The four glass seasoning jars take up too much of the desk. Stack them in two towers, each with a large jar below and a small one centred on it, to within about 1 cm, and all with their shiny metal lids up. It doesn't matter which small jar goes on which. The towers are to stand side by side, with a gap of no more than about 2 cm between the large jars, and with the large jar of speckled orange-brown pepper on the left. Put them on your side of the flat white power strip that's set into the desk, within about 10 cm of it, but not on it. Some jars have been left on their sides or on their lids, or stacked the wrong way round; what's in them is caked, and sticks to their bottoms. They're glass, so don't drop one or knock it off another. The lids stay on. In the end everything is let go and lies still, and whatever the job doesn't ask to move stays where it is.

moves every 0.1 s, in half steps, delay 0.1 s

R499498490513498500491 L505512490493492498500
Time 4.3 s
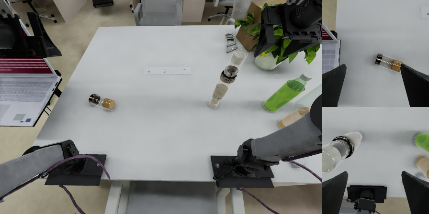C557 R583564340499589546600501500087 L406560343501554584600500499087

R499496479525498498491 L507526478487484498500
R491490467537496498495 L510540467478472497500
R486482460544494499500 L506546458476462498500
R477486459543490502500 L501544461476454498500
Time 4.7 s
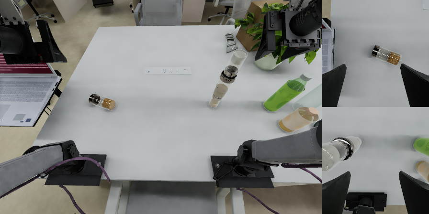C557 R583565338501582557600499500078 L409566339498563578600498504087

R470496464539490503500 L496544465476450498500
R460502470537488504500 L496544476476448498500
R454502472535488505500 L497550486475446496500
R451500475534490505500 L498550494477446493500
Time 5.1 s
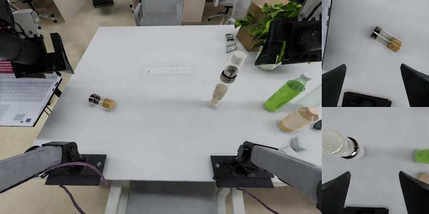C557 R579565332499566575600498503078 L412575332485575564597499523087

R447500476530492507500 L499550498478446491500
R452504479528494507500 L503548501480448490500
R461504480526498508500 L508546504481450488500
R471504485523502507500 L509546507482452485500
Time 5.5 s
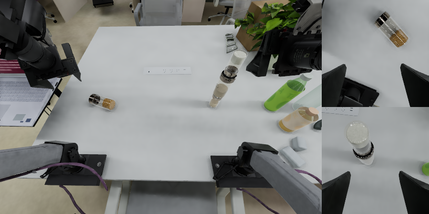C557 R570565327491548587599499511078 L413586331475587542587502548087

R476506485521504505500 L512544511482452485500
R482502490520506504500 L513546514483452483500
R488500489520506504500 L513546519485452480500
R496500495518508504500 L517544524485454476500
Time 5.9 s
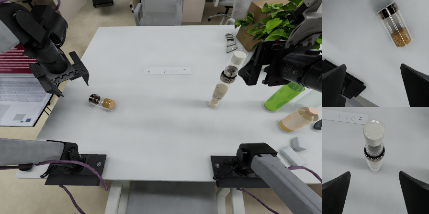C557 R565566325488539591599499514078 L415594332473593526576504565087

R499500498517508505500 L517544526484454474500
R499502509512508504500 L522544533486454471500
R500502517508506504500 L523540543489454470500
R503504520505506502500 L524538555491456469500
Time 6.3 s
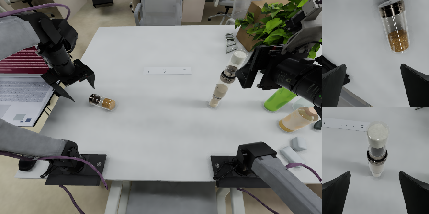C557 R563567326488531594599499512078 L417605335481598506558506582087

R504502518 L524534564496458470500
R503504514 L520522559502468474500
R502504512 L516518547504476480500
R503502509 L512516540507482485500
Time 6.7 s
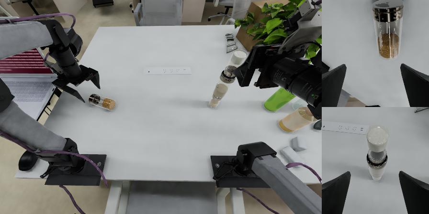C557 R563567327489530595599500512078 L419612340491600497544506590087

R503502508 L511518537507488489500
R503500508 L507518527503490490500
R503500508 L504520518499492492500
R503500508 L503520516500492494500
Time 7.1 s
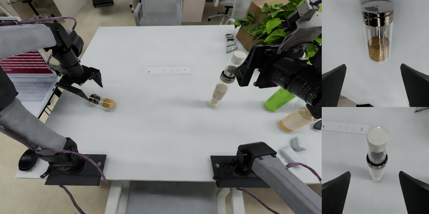C557 R563567328489530595599500512078 L420615344494600499539503592087

R501502504 L503520514500492494500
L503520509500494494500
L503522508498494494500
R501498502 L502518506498494494500
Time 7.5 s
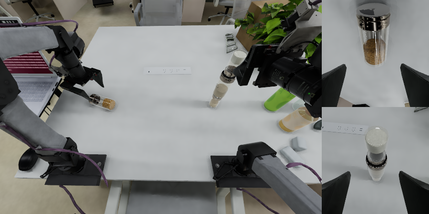C557 R563568328490530595599500511078 L421617346496600499537502593087

L502514506498496494500
L499510504
L499508504
L499506504
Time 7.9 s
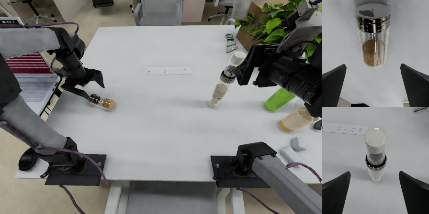C557 R563568329490530595599500510078 L421618346497600498535502593087

L501506504
L501506504
L501504504
hold
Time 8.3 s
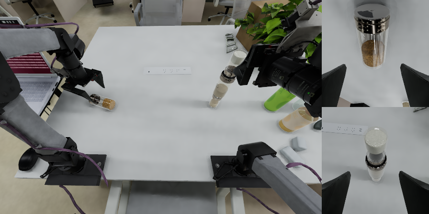C557 R563568329490530595599500510078 L421619346498600498535502594087

hold
hold
hold
R501504515
R504508528
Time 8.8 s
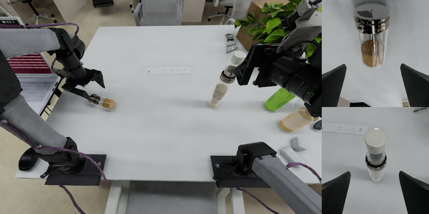C557 R563567329490530595599500510078 L421619346499600498535502594087

R499522551497500499500
R494534568
R490536567493496498500
R491536558493496498500
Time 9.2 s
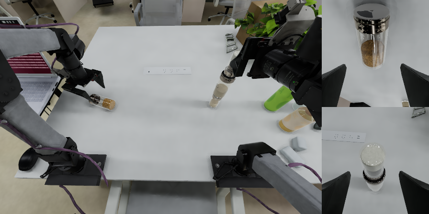C557 R563569340492529595600500508078 L421619346499600498535502594087

R493524541
R493516528
R496510512499496498493
R497506503499496498493
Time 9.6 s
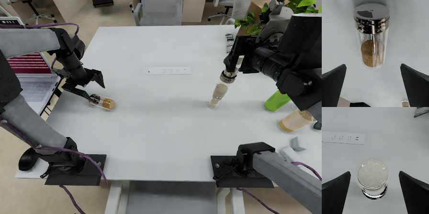C557 R562572347492530595600500508076 L421619346499600498535502594087

R497504499499496498488
R497502499502496499492
R497502499502496499488
R497504497499496498492
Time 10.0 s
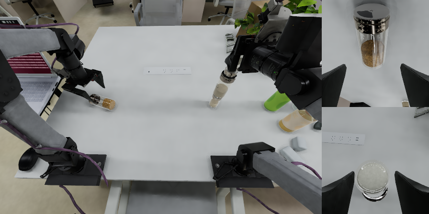C557 R562573347492530595600500508061 L421619346499600498535502594087

R497502497499496498495
hold
hold
hold
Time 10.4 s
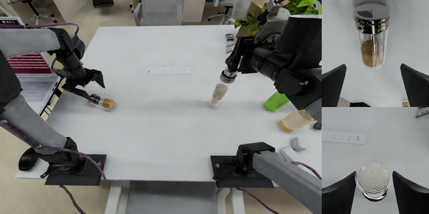C557 R562573347491530595600500510057 L421619346499600498535502594087

R501502497500500500492
R502502499500500500492
hold
hold
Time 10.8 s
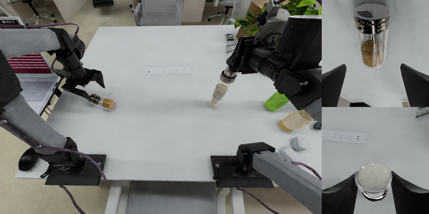C557 R562573347491530595600500510049 L421619346499600498535502594087

hold
hold
R500500500500500500460
R500498500500500500460
R500496500500500500460
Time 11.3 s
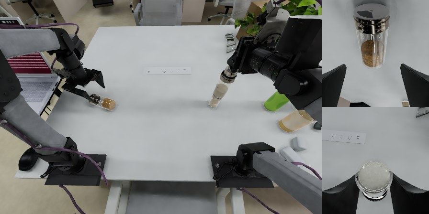C557 R562573347491531595600500510044 L421619346499600498535502594087

R500494500500500500460
R500476500500500500460
R499458498
R499428498496492499490
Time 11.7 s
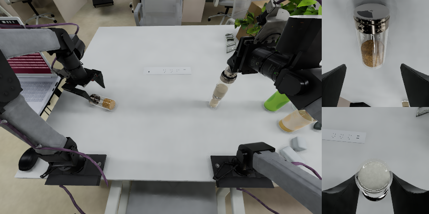C557 R562574346491533594600500510044 L421619346499600498535502594087

R497400503491482499490
R489394506491470499490
R477402506491460499490
R454436491488454496490
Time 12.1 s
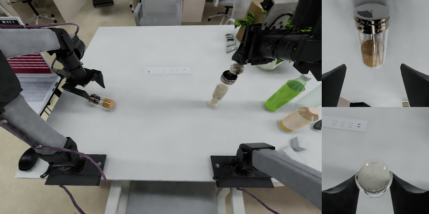C557 R563567346484550585598501518044 L421619346499600498535502594087

R435454484489450493490
R426478475490452491490
R421492473490452491490
R440488481495466493490
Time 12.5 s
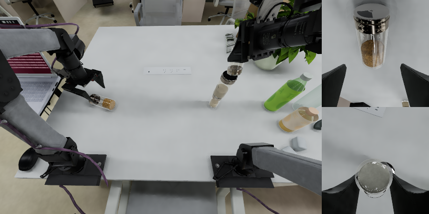C557 R554569341468563570592502540044 L421619346499600498535502594087

R446494485495468491490
R445500481492466490490
R442510478489460487490
R442514480488460485490
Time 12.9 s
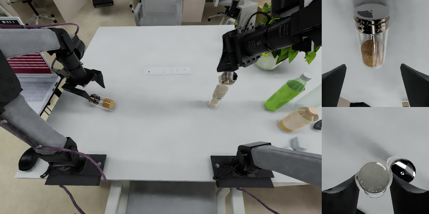C557 R546575336461574555583503555044 L421619346499600498535502594087

R443512482490458482490
R445514481490458482490
R449514486491458480490
R451518487493460479490
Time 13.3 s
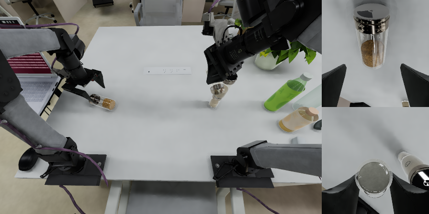C557 R539582331458583537571505570044 L421619346499600498535502594087

R452518489494460477490
R456520488496460476490
R454522491498460475490
R454526491497460473490
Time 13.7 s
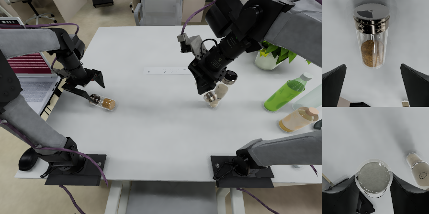C557 R530590325465592516552505585044 L421619346499600498535502594087

R452528489497460473490
R452532489499460473490
R452534489501460472490
R449538488503460471490
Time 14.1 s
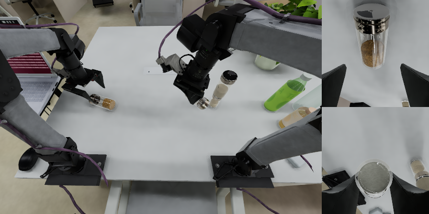C557 R523599321478598502532505595044 L421619346499600498535502594087

R447542489503462471490
R447546489505464473490
R459530497508472480490
R458530500509476484490
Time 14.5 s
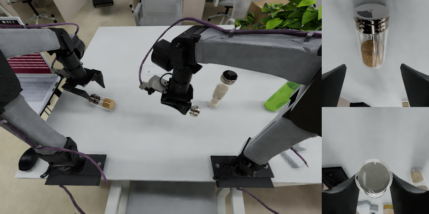C557 R517608316492600495515506599044 L421619346499600498535502594087

R452538502510476486490
R445550494509474484490
R446556491508472480490
R446558491510472480490
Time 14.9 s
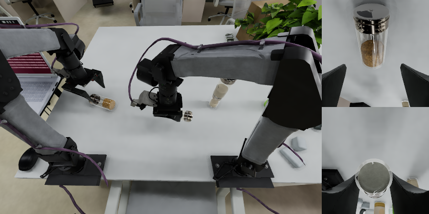C557 R510619312505600494501506600044 L421619346499600498535502594087

R450552496510474482490
R456544503512470481490
R465534508514466478490
R470518512514472485490
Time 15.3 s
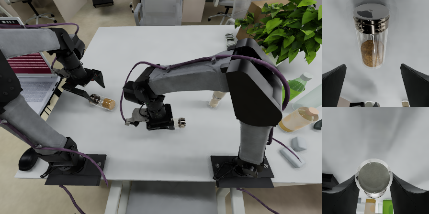C557 R505629309519598497487506599044 L421619346499600498535502594087

R478516516514474487490
R483514517513478489490
R484516516513478489490
R484516514512480492490
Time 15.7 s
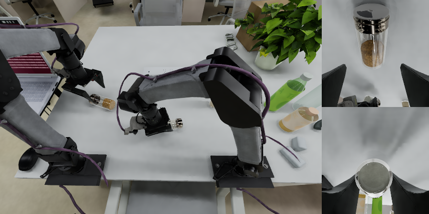C557 R505633310527596501477505597044 L421619346499600498535502594087

R484510514511484494490
R484510514509488497490
R485512512509490497490
R484514510508492499490
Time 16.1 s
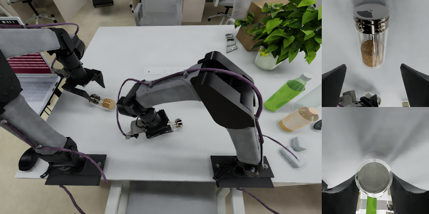C557 R505636310529596503473505596044 L421619346499600498535502594087

R486512507508494499490
R489508506508494499490
R493504505506494498490
R495502504505494496490
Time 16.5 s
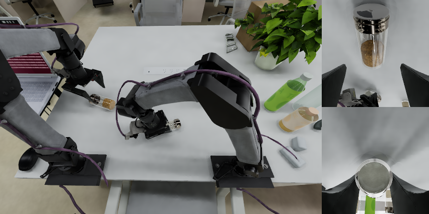C557 R504637311528596505472503596044 L421619346499600498535502594087

R497502503505496496490
R495502504506496498490
R495502504506496498490
R495500504506496498490
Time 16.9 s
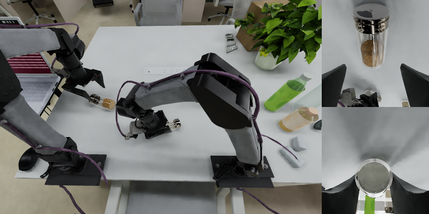C557 R503637311528596506471503596044 L421619346499600498535502594087

R497500503
R495500504
R497498503
R497498503
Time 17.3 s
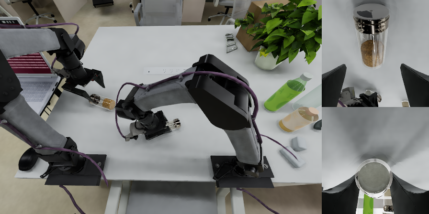C557 R504638311530595508470502595044 L421619346499600498535502594087

R496498501
R496498501
R496498501
R496498501
R496498501
R496498501
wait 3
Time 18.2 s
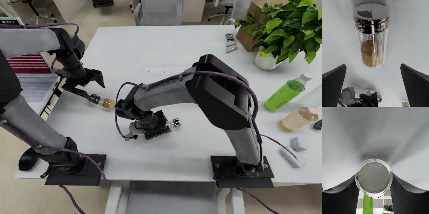C557 R503637311529595508470501595044 L421619346499600498535502594087

hold
R500500500500500500540 L499516498
R500498500500500500540 L499532496
R500498500500500500538 L499560490
R501498497499500498506 L500586475492500501500
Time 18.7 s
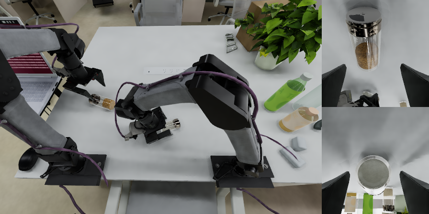C557 R503637312529595508470501595084 L421622350499600504535497594087

R497482497 L500592468487500500500
R495468498 L500584468487500500500
R492444496496510508500 L499564473489500500500
R492426494495520517500 L499550473491500499500
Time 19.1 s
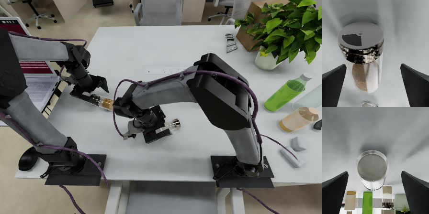C557 R502634312529595508470501595086 L421633349499600502535498594087

R501418491495530527500 L500532475491500499494
R510414486494538536500 L500522475492500501494
R541426479493540534500 L500516475494500500490
R572446469490536527500 L500516477494500500493
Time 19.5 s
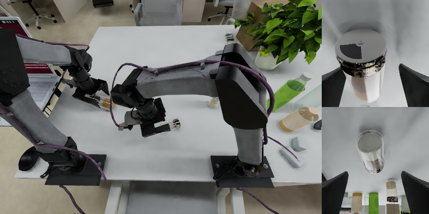C557 R502623312518598506479498598086 L421636349499600501535499594080

R579468464490530520500 L500514477494500500500
R577476467490530520500 L501512478494500500493
R581476470491530522500 L500510481494500500493
R574478474492528520500 L500506489
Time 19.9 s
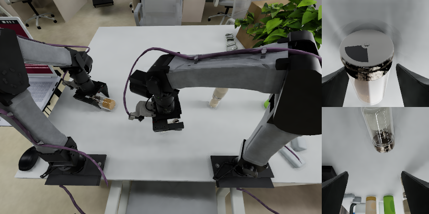C557 R514616309508600503494498600086 L421637347499600500535501594071

R571478478493530523500 L500502494497500499494
R569480480495532527500 L501502496500500500494
R573480483495534529500 L501500496500500500460
R565478486496534531500 L499498498500500500460
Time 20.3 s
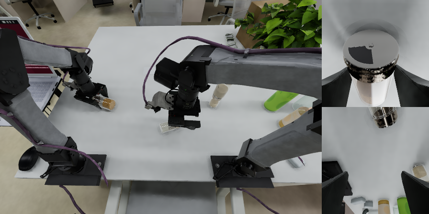C557 R526611308496600504509497600086 L421638346499600498535502594059

R559482488495534529500 L499494503500500500460
R555486487495532529500 L499494503500500500460
R549488489497528527500 L501474504502502499460
R545490489499526528500 L502456506
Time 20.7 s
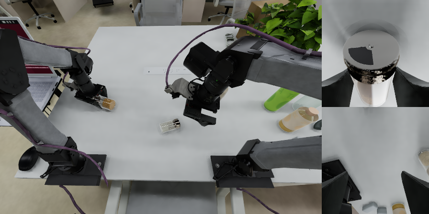C557 R536605310482598509529496596086 L421638345499600498535502594055

R541490490501524527500 L501436510508514510490
R539492491501522527500 L499418528520526521490
R536492494501520527500 L511414545531538527490
R534494494502520525500 L528422550534544531490
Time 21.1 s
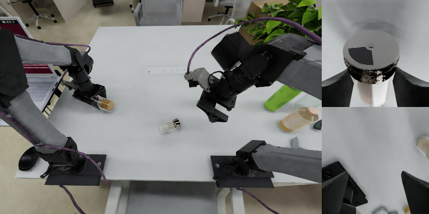C557 R544602311472594518545496589086 L421634343495600495539507592055

R530494494502518525500 L546438552532544531490
R527494493504518524500 L554446553530542532490
R525496493504516524500 L563446559534542531490
R523496494504514524500 L568446567536542530490
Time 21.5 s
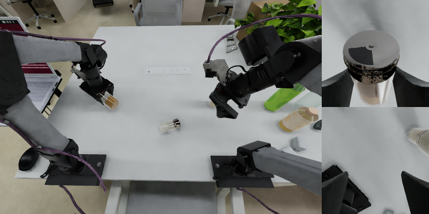C557 R551598314466589529558496581086 L430629346482598507559505580055

R520496497504514524500 L571450569538540529490
R516498497506512523500 L571454569537538527490
R504502492502506518500 L546464554529526522490
R502502493504506518500 L546466554529526522490
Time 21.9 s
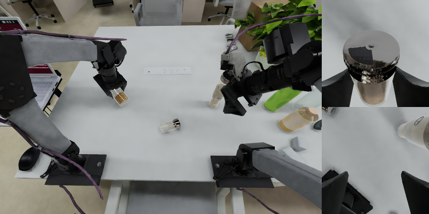C557 R557595316463584538567496574086 L442625352475593526575502566055

R506500498505508520500 L556462559531530523490
R503502497504506518500 L553460556530526519490
R500502500504506518500 L559458554531528517490
R501500504507508519500 L563458559534528518490
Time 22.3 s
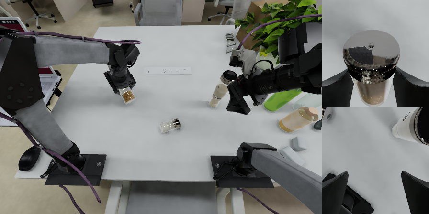C557 R561594317461581544572497569086 L451625357473588540584502554055

R501502502506506517500 L555460555531524517490
R499500503506506517500 L563458552531528517490
R499500504508506516500 L566454555534530518490
R497502503505506515500 L559454554532526514490
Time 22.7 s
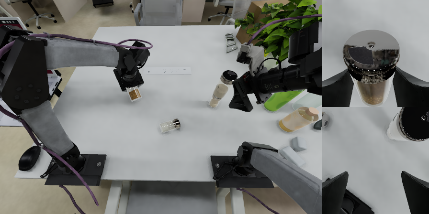C557 R563592319461577550577497564086 L460624362475582552590501543055

R497502503505506515500 L563452552532526514490
R498502507506508517500 L568452555535528515490
R498504505505508515500 L560454549532524514490
R495504504506508517500 L567452547534526513490
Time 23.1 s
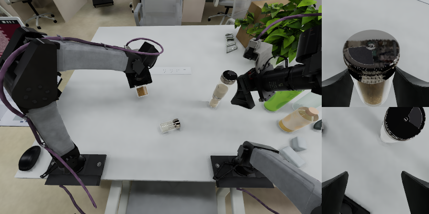C557 R565590321461573556580496560086 L470624368481574565596499529055

R496502506506510517500 L571448552536528513490
R495504504504508518500 L558452543532524512490
R492504503502508518500 L560456538530526513490
R494504506502510518500 L571454545536528511490
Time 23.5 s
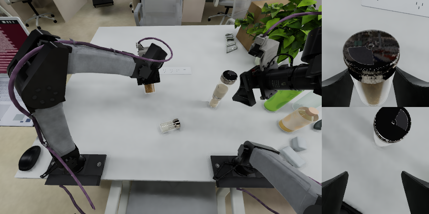C557 R567589323462569562583495556086 L481622373490564576599498514055

R492506503501508516500 L557460535531522510490
R492506503501510516500 L557468529528524514490
R493506505504510518500 L564468533532528512490
R492508503501508516500 L552472526527522510490
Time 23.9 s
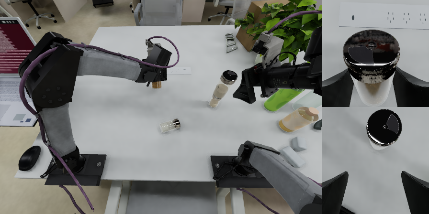C557 R568588326464566566585495552086 L491618380502551586600496500055

R492510503501508516500 L556478521525526510490
R494510506501508516500 L570480524528530507490
R492510501501508515500 L559482518523526505490
R492510501500508517500 L564486514522530507490
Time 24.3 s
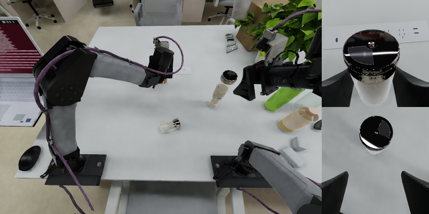C557 R569587328465562570588495548086 L501617385514537592599498486055

R491512505501508516500 L577478522528534501490
R489516510501506515500 L590474526533540497490
R484520510499506515500 L591478523533542497490
R484520503496504514500 L571472515525534500490
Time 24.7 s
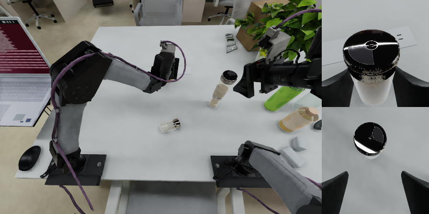C557 R570586331467558574590495544086 L510619389529525592596499470055

R484526501494502513500 L562464519528534495490
R484528503495502510500 L560450526535536486490
R485528501494502508500 L550460521535536484490
R487528498492502507500 L529486515526530491490
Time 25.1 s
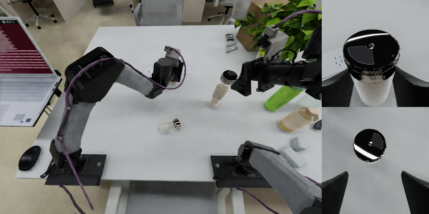C557 R568587333466556575590496544086 L518620391545511588589498455055

R490524497494502506500 L520496508519524493490
R490522497494502506500 L518498502515520495490
R492522494494502506500 L516494499513518495490
R492522494494502506500 L515492499511514496490
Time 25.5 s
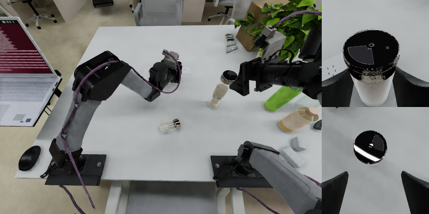C557 R568587334466556575590496544086 L519623392553505585585498447056

R492524494494502508500 L511490500510508499490
R490524495494500508500 L509494501508506499490
R489522493494500506500 L507498502508504499490
R489520493494500506500 L507498502506504498490
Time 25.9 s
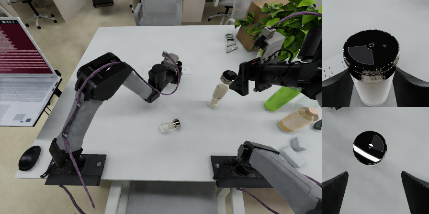C557 R568588334466556576590496543086 L519623392555502583583499445056

R491520493494500506500 L505498502
R494520494494502506500 L505498502
R494516494496500506500 L505496502
R494508496 L505496502
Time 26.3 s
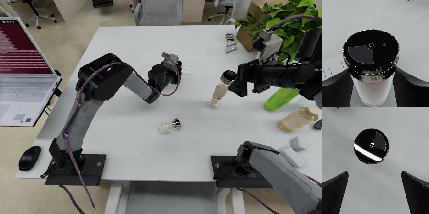C557 R567590334466557574590498543086 L519623392556501583583499444056

R496502499 L507496502
L505498502
L505498502
L505498502
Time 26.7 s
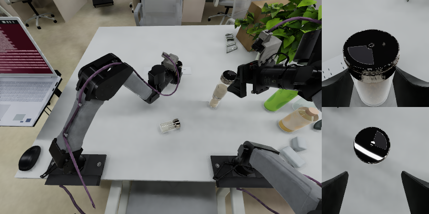C557 R567590333466558574591499543086 L520623392556501583583499444056

L503496503
L503496503
L503496501
L503496501
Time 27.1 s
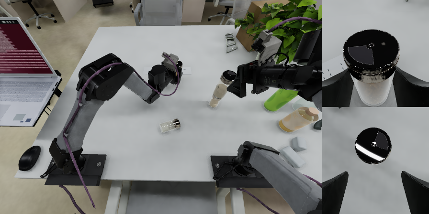C557 R567590333465557574590500543086 L520623392557500582582500443056

hold
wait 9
R496512508 L500496500500500500533
R491524516 L500494500500500500533
R481542532 L500494500500500500527
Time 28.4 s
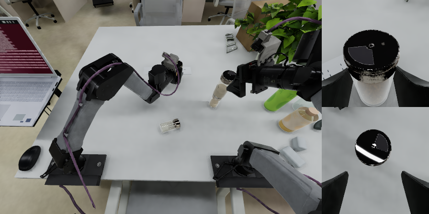C557 R566591334464556575590499544086 L520623392557500582582500443072

R478554546494506500500
R480558547490510501500 L492496484
R487554543490512501500 L485494469
R497542533490512501500 L470490445494504506500
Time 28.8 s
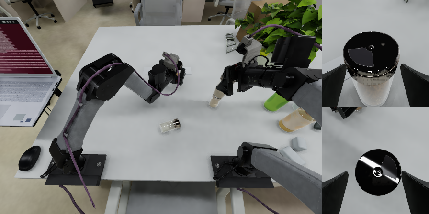C557 R561598343461555574588499548086 L520624392557501582582500443087

R500526523494512500500 L455476431488508508500
R503516514496510499500 L469458447493508505500
R506510506495508498494 L481454445489512506493
R507508502497508497494 L481476434478516516492
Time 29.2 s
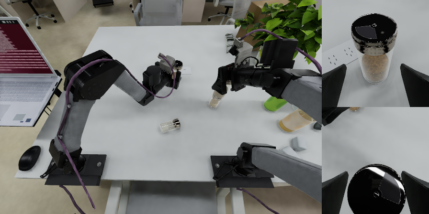C557 R559602346462557573589501546085 L514623384558509581581500442085

R507506502497506499490 L481486420473520520495
R507504502497506499493 L489470419476522517500
R507502502497506499490 L495468419478524516500
R507502502497506499493 L498476414477524519500
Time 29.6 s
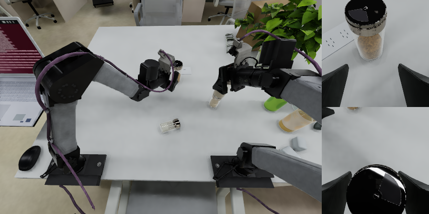C557 R559603346463557573589501545073 L510622375561530573577501436079

R505502502499504498490 L499482413478524521500
R503500501500502500493 L500484415479524520500
R501498502500500500460 L502478421483524519500
R500498500500500500460 L507468428485524518500
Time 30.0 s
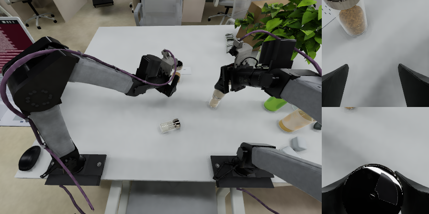C557 R560603347465558574591500542055 L507624360561555558569499428079

R498496501500498500460 L512458437489524517500
R498496501500498500460 L516452442492522513500
R498476501500498500460 L514454442493522515500
R498458501 L511460441491522516500
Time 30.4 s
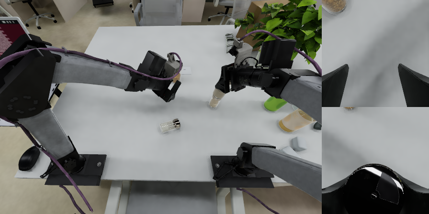C557 R560603346465559573591501542055 L506623349557570544562499422079

R499428504502494499490 L513462445493522515500
R501398515508488499490 L512462449496520512500
R500392525517486500490 L513464464500516506500
R482418551523474500490 L512466466500516506500
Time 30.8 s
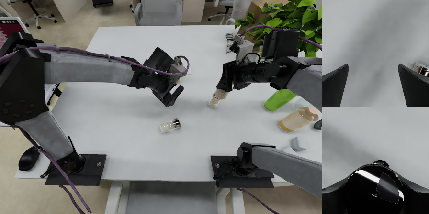C557 R560597345464564568590504544055 L506621341551579533556499417079

R464458566518464502490 L509468465496516508500
R456482568513460502490 L509470465496514508500
R453486571515458501490 L512474466498514507500
R448480575520458502490 L509480465497514510500
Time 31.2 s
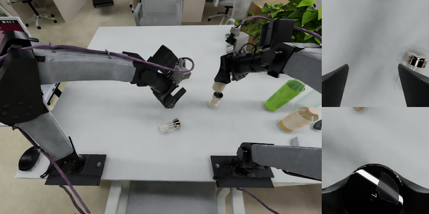C557 R558599352456564563585505553055 L505619336547584528552499415079

R446480582522458503490 L507484466497514510500
R457474559520466504490 L509488476500512506500
R457478559518466504490 L507494477499512509500
R454478569519464506490 L503498471496512512500
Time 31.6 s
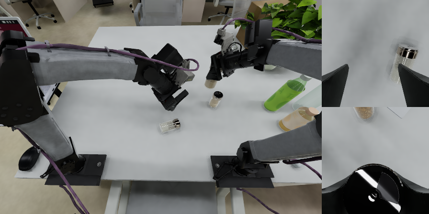C557 R551604362447564555575506566055 L505617331543587523548499412079

R446484582519462506490 L505500471496512514500
R458480561519468506490 L505506477497510510500
R455480560519468506490 L505510477498510511500
R452480568519464506490 L500510477496510514500
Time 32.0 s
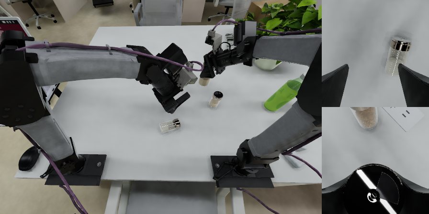C557 R547609371440564549567506574055 L505616328540590519545499411079

R445488580519460506490 L503508471496512514500
R457486558517468507490 L504508480500510511500
R455488552515468507490 L504506480500510511500
R448488558516464509490 L500508477497510516500
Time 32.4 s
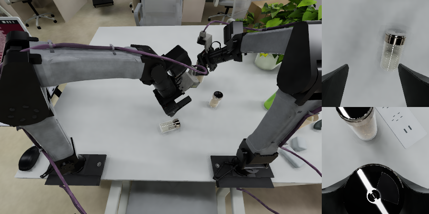C557 R542614380435564541557506582055 L505616324535592515542498409079

R446486563518464510490 L500510475497510516500
R443498543516464509490 L502510474499512515500
R443498526516466509490 L499510473500512517500
R450486522516472509490 L502508480500510513500
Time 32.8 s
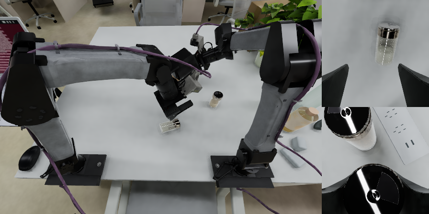C557 R536620386430563532546506589055 L505616319529595509538497408079

R462482518517478511490 L502510480501510515500
R470480517515484512490 L498512477500510517500
R476480517514488510490 L500516475500512517500
R479480514512488511490 L500518477500512517500
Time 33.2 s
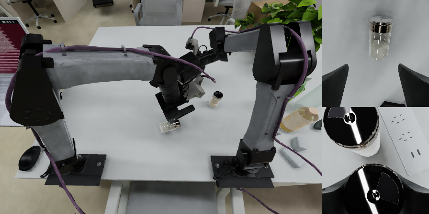C557 R532624387427563528540505591055 L505616315523597506535497406079

R481478511512490509490 L499514485500508513500
R482476510512490509490 L501518496503506508500
R484476508510490509490 L502520499504504505500
R483478506510490509490 L502526499505504507500
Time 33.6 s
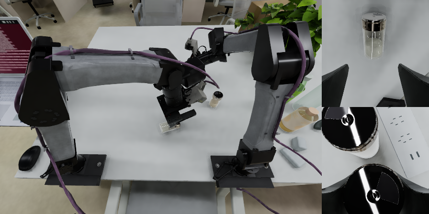C557 R531624388427562529540504592055 L505617313519598504533497406079

R484478508510490509490 L502528499503504508500
R483482506510490509490 L501532497502504506500
R485488505508490510490 L502530499503504503500
R484488503508490510490 L499526498504504505500
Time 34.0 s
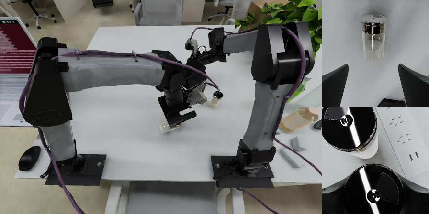C557 R531624388427562529539503592055 L506619313519598504532498405079

R485488501505490509490 L492526494501504508500
R485486501505490509490 L490526495501504508500
R485486501505490509490 L490526495501504508500
R485486501505492509490 L490524495501504508500
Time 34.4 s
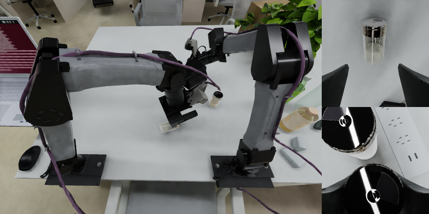C557 R531625389427561529539502592055 L507619313520598504532498405079

R485486501505492509490 L490524495501504508500
R487486500505492507490 L490522495501504508500
R490488501505494507490 L490516497502502506500
R492488503506496504490 L496508499
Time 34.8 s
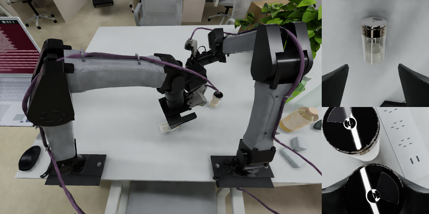C557 R530624388425559528537503593055 L506621313517599504531499405079

R497490503
R499494503
R501496502
R501496502
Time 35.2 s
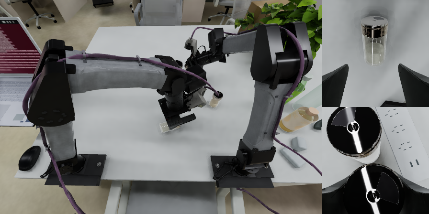C557 R529623389423558528535502594055 L505622313516599505531500405079

R501496502
R501496502
hold
R500496500
R500496500
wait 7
R502496499499500498532 L502510499
R502496499499500498532 L506522500
R503494501500500500527 L508544499
R503494501 L510564499
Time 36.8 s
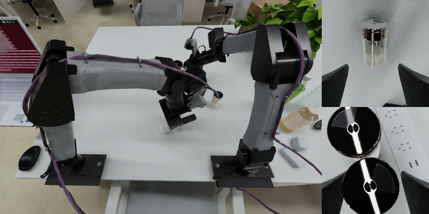C557 R529623389423557528535501594086 L507624313518598506531500405079

R509494501 L506574498498500505500
R515494501499502498500 L501572497496500506500
R521490499 L501552497
R525486498 L499536498
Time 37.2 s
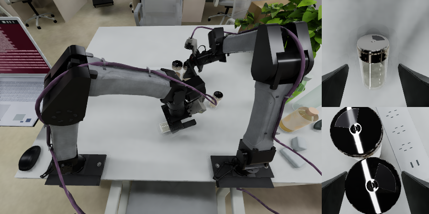C557 R529622388423558527535502594086 L508635313517598505530500405079

R530482496 L499520498499500503493
R540482494 L499514498499500503493
R547482494500506500500 L499510498499500503488
R549478494502508499500 L499510498499500503492
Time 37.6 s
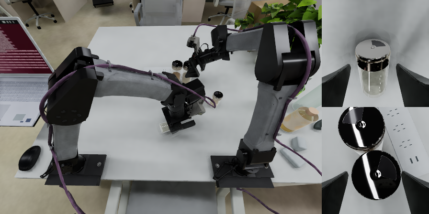C557 R532619387423558527535502594086 L508637313517598505530500405071

R550476485500512500491 L499510498499500503488
R552480473498514501491 L499510498499500503492
R553490463494516502495 L500508500498500501489
R549494458492518503500 L500502500498500501493
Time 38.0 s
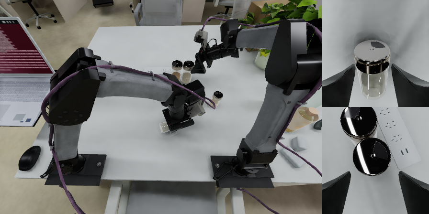C557 R538612385424556534540498592078 L508638313516599505530500405056

R544496451492518503500 L501498502500500500460
R538496446492518503500 L501496502500498500460
R538500444492518503500 L501496502500498500460
R538504444490518501500 L501494502500500500460
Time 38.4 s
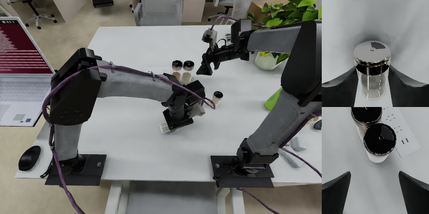C557 R544607377426554541547497588078 L508638313516599505530500405044

R538512444490522501500 L501476502499500498460
R538516444490524501500 L501458502
R539522442488526502500 L503432508505496483490
R542526443488528502500 L513408519512492466490
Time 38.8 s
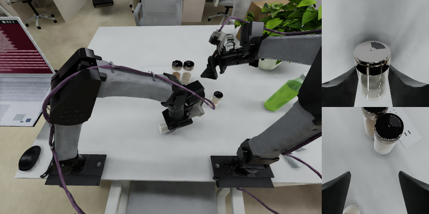C557 R548604368429552547553497585078 L506638312513599504530500405044

R542530445488528502500 L517394543517490452490
R542532445487530500500 L517388562519488445490
R535532460487524500500 L509414556511490460490
R532532465487524500500 L501430557510492467490
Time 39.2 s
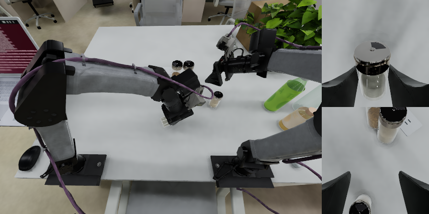C557 R552604359433551554562497579078 L510626320535592515536502407044

R534536465487524500500 L508434559511496464490
R532536465487524500500 L507432557510498463490
R532534465489524500500 L508418565513498459490
R534534463489524500500 L511414568515498459490
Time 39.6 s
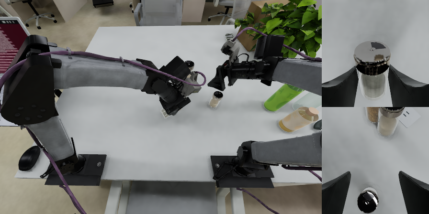C557 R554605355436550559567497575078 L511623328546587520539501408044

R534536465487524500500 L511420562514500461490
R534536465488524502500 L508420565514498461490
R534538465488526502500 L509418567516500461490
R532540464488524502500 L509416562517500462490
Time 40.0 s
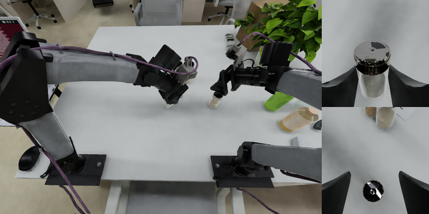C557 R557606349441549565573498568078 L513617342561574529544500410044

R532538464489524500500 L508412565517500462490
R534540463489524500500 L509410567518500460490
R532540465488524502500 L507412563518500462490
R534544463488524502500 L505418564517500462490
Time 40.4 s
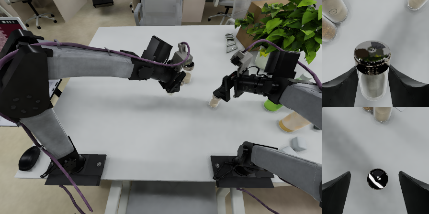C557 R560607344446548569577497563078 L515611353570561537546500411044

R533546461488526502500 L505424564517500462490
R531546462488524502500 L507430561515500465490
R529548462486524503500 L505444562513498466490
R530552460486524503500 L508454565512498466490
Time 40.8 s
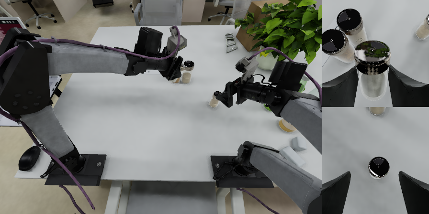C557 R563608339451546574582496556078 L517600365579542545549502413044

R529554460484524503500 L505460557509500471490
R527558463486524503500 L505456562510500469490
R528562465487526505500 L510440571517498462490
R525560468485524505500 L509434562516498467490
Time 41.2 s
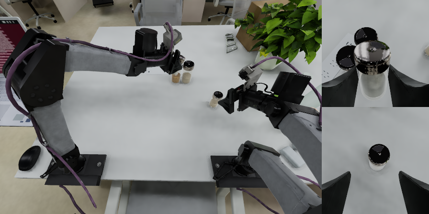C557 R565612333457545578587496550078 L518598375582526550552500415044

R513556494487518505500 L507432563518498466490
R503552514488514502500 L509424562521498463490
R500558511482512504500 L508424559522498465490
R504558499477514506500 L503448545522496465490
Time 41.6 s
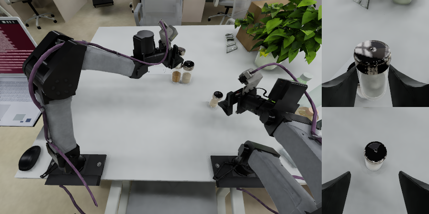C557 R566615334461542582589493546078 L520595384584508554554499416044

R510546492480514505500 L502464535525496462490
R510538492484512503500 L499476522517498471490
R509536490484510503500 L493502515505498485490
R507536491486508503500 L489502510501498491490
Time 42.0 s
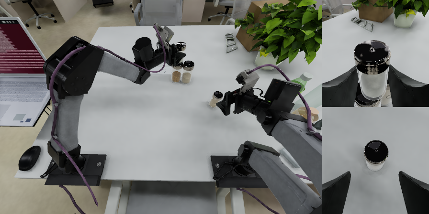C557 R566617335462544581590496544078 L522593389583487555555500417044

R509536490485508501500 L488496508504498492490
R507528491487508500500 L488492508502498495490
R507516495494506500500 L489494510
R503508497 L486492509
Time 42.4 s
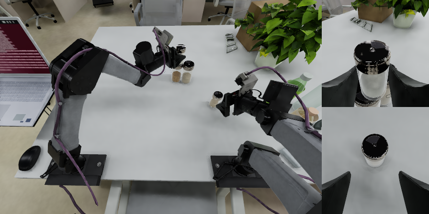C557 R567620334465548581591499541078 L522595389583486554555499416044

R499506496 L486488509502496495490
L488486508502496495490
L489486510
L487486511
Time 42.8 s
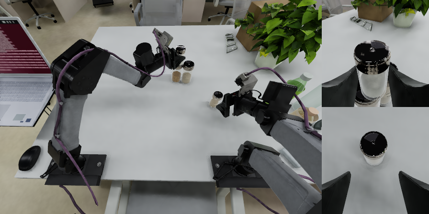C557 R567621334465548580592499540078 L522596389583486555555498416044

L489490510
L489496510
L489496510
L489496510
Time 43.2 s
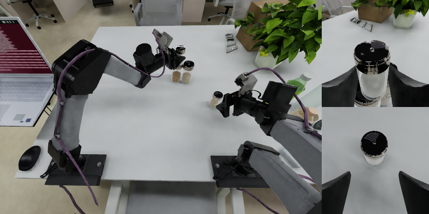C557 R567621334465549580592500540078 L522596389582484554555499416044

L489496510
L487496511
L488496508
L488496508
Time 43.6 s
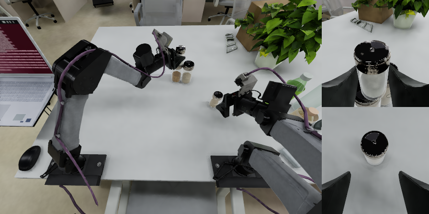C557 R567621334465549580592500540078 L522596389582484555555499417044

L492496507
L497496503
hold
L501496497
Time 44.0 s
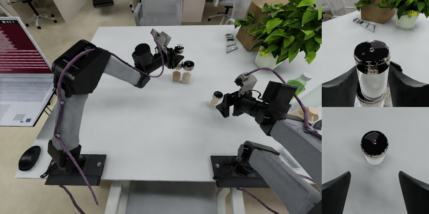C557 R567621334465549580592500540078 L520596390581484556557498418044

L501496497
L501496497
L501496497
L501496497
L501496497
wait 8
L502484499
L502470499
L502470499
L502470499
L503470501
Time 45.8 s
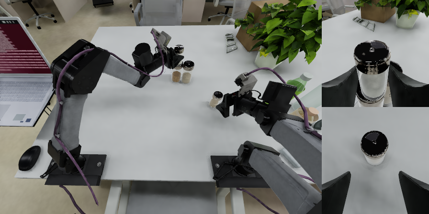C557 R567621334465549580592500540078 L520596390581485556557498418044

L502472506
L503476508
L504478511
L504480511
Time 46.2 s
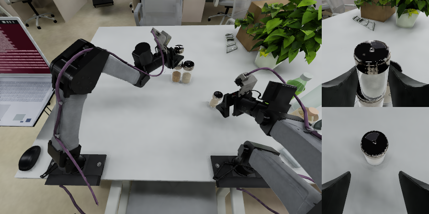C557 R567621334465549580592500540078 L520596390581486556557497418044

L504482511
L504482511506500498490
L502484512506500498490
L504484511506500498490
L502486512505500496490
L502492512505500496490
L502498512
L502500512
L502502512
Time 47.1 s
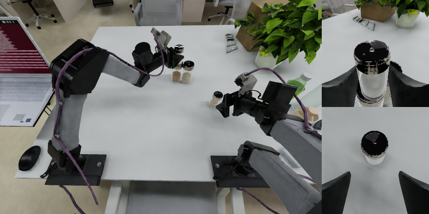C557 R567621334465549580591500540078 L520596390581485556557498418044

L502504512
L502506512
L502506512
L502506512
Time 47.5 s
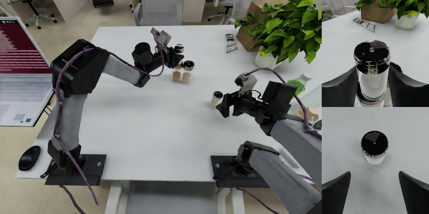C557 R567621334465549580591500540078 L520596390581484556557498418044

L501502508
hold
hold
hold
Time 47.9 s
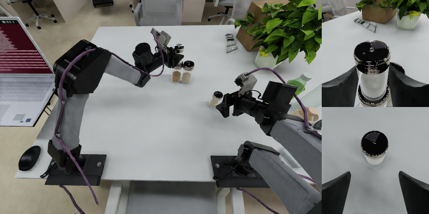C557 R567621334465549580591500540078 L520596392581483556557498418044

hold
R496508512 L502498499501502502540
R491516524 L502498499501502502540
R485530541 L502498499501500502538
R482542553494506500500 L499506496499500503507
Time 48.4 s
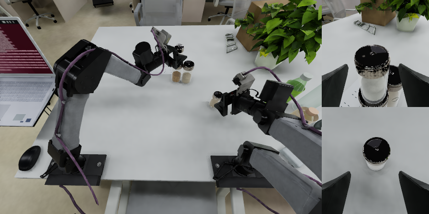C557 R564621337462546580590498544078 L521595392581482556556499417082

R484546552492508501500 L493508492
R491542548492512501500 L485508488
R499526540496512499500 L476506481
R504514535497512499500 L465506474
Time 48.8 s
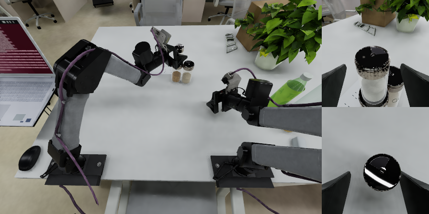C557 R559630344460549577589501545078 L520595392581482556556499417087

R511498530501510497493 L459494468
R512488530505510496493 L458474464
R512480530508508497488 L457464462
R512480530508508497492 L457470462
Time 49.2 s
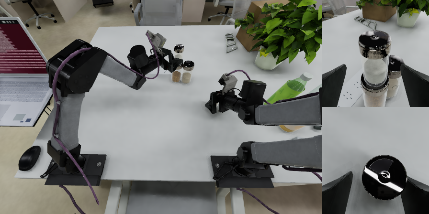C557 R559633344461552577590503543068 L514596388581483556557499418087

R512480528508506497488 L457480462
R512480528508506497492 L460484463
R510484522508504497488 L465486466
R507492514504504499492 L467484467
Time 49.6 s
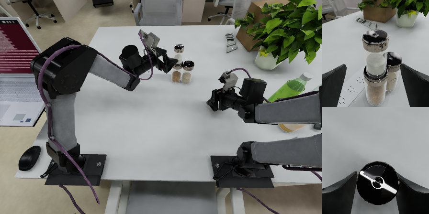C557 R559631347463550578591502542055 L509594385581483556557499418087

R504498505499502498460 L470486470
R503496503499502498460 L473486471
R501494502500500500460 L478488474
R501494502502500499460 L483490476
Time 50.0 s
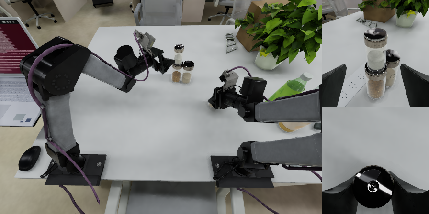C557 R560631348464550579591501541043 L505593383581483556557499418087

R500478500502500499460 L486492479
R500462500 L487494481
R498434507504492501490 L488494483
R496406518511482500490 L490492482
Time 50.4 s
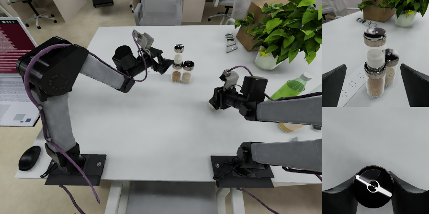C557 R560629346465555576592503540043 L504593382581483556557499418087

R493414523515482499490 L490492484
R480418539517474500490 L490492484
R465432546511468500490 L494492487
R455432554509462501490 L495496493
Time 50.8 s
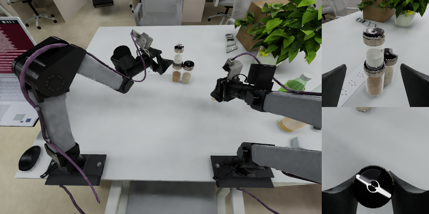C557 R560619350460552575589503546043 L504591380581483556556499417087

R451432560509460501490 L497502497
R445436560509460501490 L499504498
R445438560511460500490
R446440557509460501490
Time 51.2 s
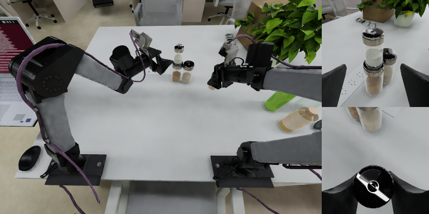C557 R553609362448552568580503559043 L503591380581483556556499417087

R446440557509460501490
R447442554510462503490
R457454536511470502490
R463460528510472503490
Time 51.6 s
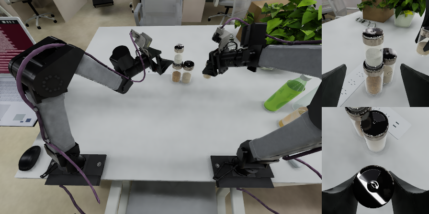C557 R548603371440552561572503569043 L503591380581483556556499417087

R466466523508474504490
R465466527508474504490
R467468520508476504490
R469472515508478504490
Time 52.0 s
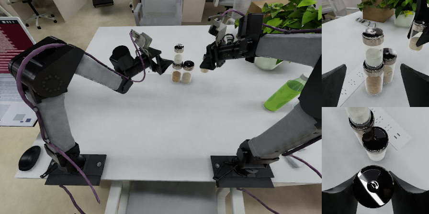C557 R545599376435552556567503575043 L503591380581483556556499417087

R474474511508482504490
R475478509506482504490
R475478509506482504490
R475478509506482504490
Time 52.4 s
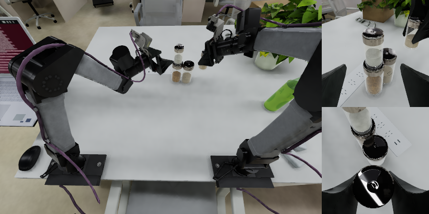C557 R543597379433552553563502578043 L503591380581483556556499417087

R477478508506484504490
R480480503506486504490
R483484500506488504490
R483488495505488502490
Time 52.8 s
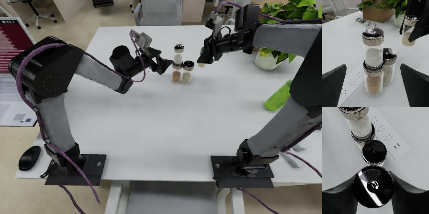C557 R542596381431551552561502579043 L503591380581483556556499417087

R483488495503488503490
R483488495503488503490
R487486498506490504490
R489490498506490504490
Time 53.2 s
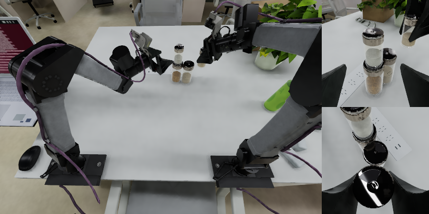C557 R541596380430551551560502580043 L503591380581483556556499417087

R490492497503494503490
R496494499
R498496501
hold
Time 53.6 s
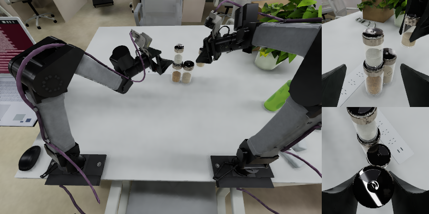C557 R539595380428549549557502582043 L503591380581483556556499417087

hold
hold
R491496510500496500490
R481494517500490500490
R463496528499480498490
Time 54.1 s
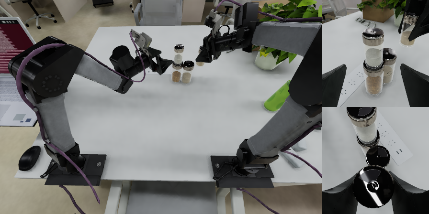C557 R539594381427549549556501583043 L503591380581483556556499417087

R453504529497476499490
R460506525499478498490
R466510518500480500490
R474512516500482500490
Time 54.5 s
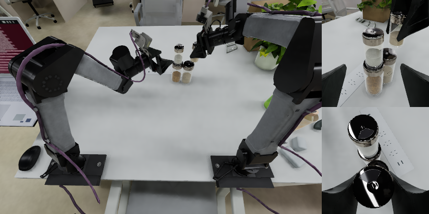C557 R532593387422550539546501589043 L503591380581483556556499417087

R476514515500484500490
R481516507498488501490
R487518500498492501490
R494520496
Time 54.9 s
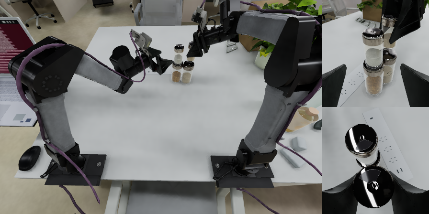C557 R529595389420549535540501592043 L503591380581483556556499417087

R497522497
R499520496
R498522494
R499520492
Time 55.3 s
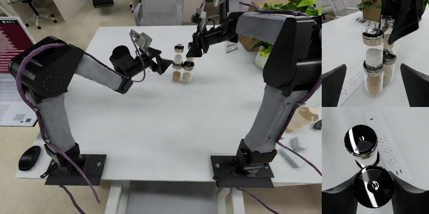C557 R528595390420549534539500592043 L503591380581483556556499417087

R499520492
R499520492
R499520492
R499520492
R499518492
R500522494
R501522496
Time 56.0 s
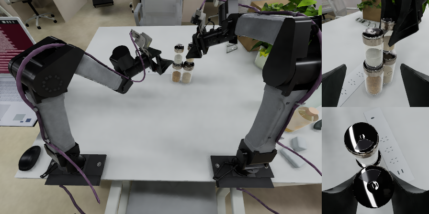C557 R528597389419549533539501592043 L503591380581483556556499417087

R499520496
R499512496
R499506498
hold
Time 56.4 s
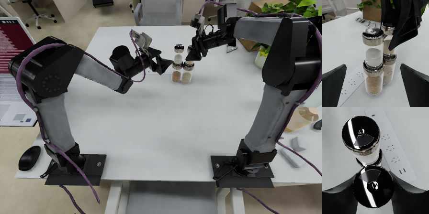C557 R528599389419549533539502592043 L503591380581483556556499417087

hold
R499500498499500498540
R499498498500500500540
R502498499500500500539
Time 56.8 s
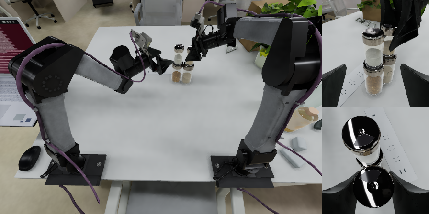C557 R528599389419549532538502592080 L503591380581483556556499417087

R502498499499502498507
R518492496
R533484493
R550472485
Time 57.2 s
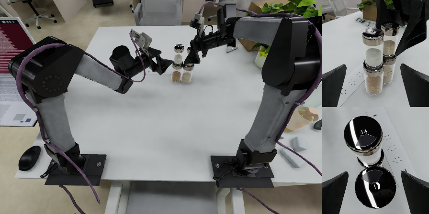C557 R528600387419550530537504593086 L503591380581483556556499417087

R562454485506502500500
R551448495511502500500
R545436495515502501500
R538432493515500501500
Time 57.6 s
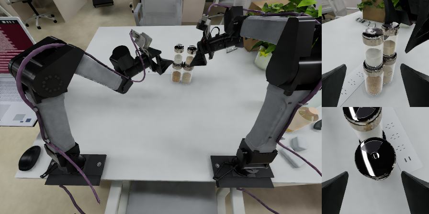C557 R535601385420552529539508592086 L503591380581483556556499417087

R540432492515500499500
R534438501516500499500
R529440503517500500500
R525444500515500499500
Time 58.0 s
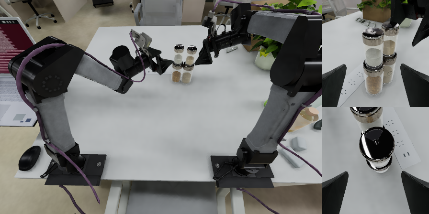C557 R539597383419552529538507592086 L503591380581483556556499417087

R527444497513502500500
R527444499515502499500
R527444499515502499500
R527446499515502499500
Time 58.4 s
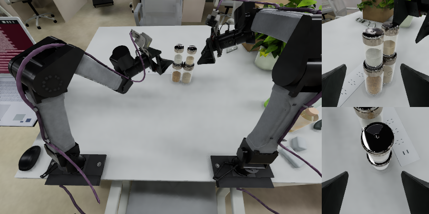C557 R542596382419552529538507592086 L503591380581483556556499417087

R525446500513502500500
R521448499513502500500
R516452503513502500500
R511456502513502500500
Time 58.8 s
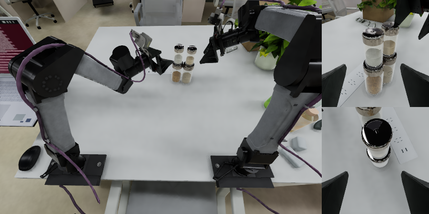C557 R544594381419551530538506592086 L503591380581483556556499417087

R511456502513502500500
R511458502511502500500
R511458502511502500500
R509464501510502499500
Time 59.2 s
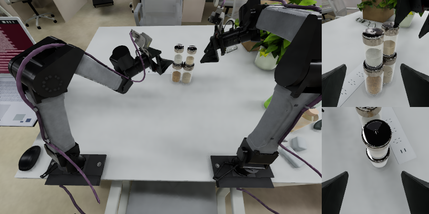C557 R545592381419550531538504592086 L503591380581483556556499417087

R504476501506500500500
R502492499
hold
R503508501
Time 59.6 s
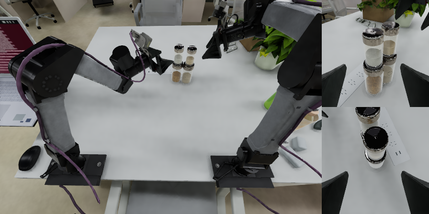C557 R545588382419549533538501592086 L503591380581483556556499417087

R500508500
R500506500
R500506500
R500506500
R501506502
R501506502
R501506502
R501506502
R501506502
R501506502
R501506502
R501504502
R501504502
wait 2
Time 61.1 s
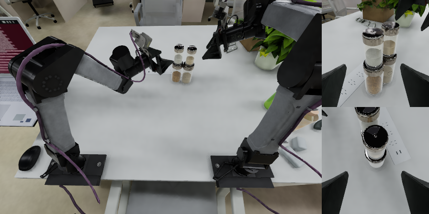C557 R546588382419549532538502592086 L503591380581483556556499417087

hold
hold
hold
hold
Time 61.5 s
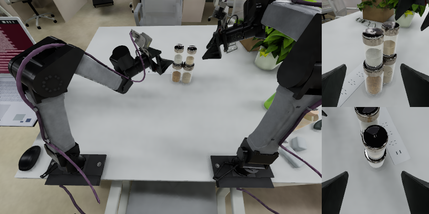C557 R546588382419549533538501592086 L503591380581483556556499417087

hold
hold
hold
hold
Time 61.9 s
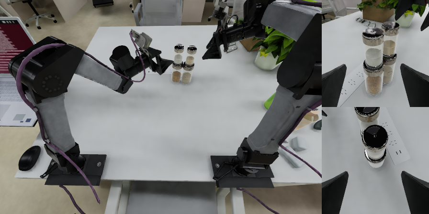C557 R546588382419549533538501592086 L503591380581483556556499417087

hold
hold
hold
hold
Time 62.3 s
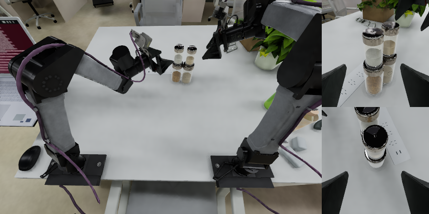C557 R546588382419549533538501592086 L503591380581483556556499417087

done
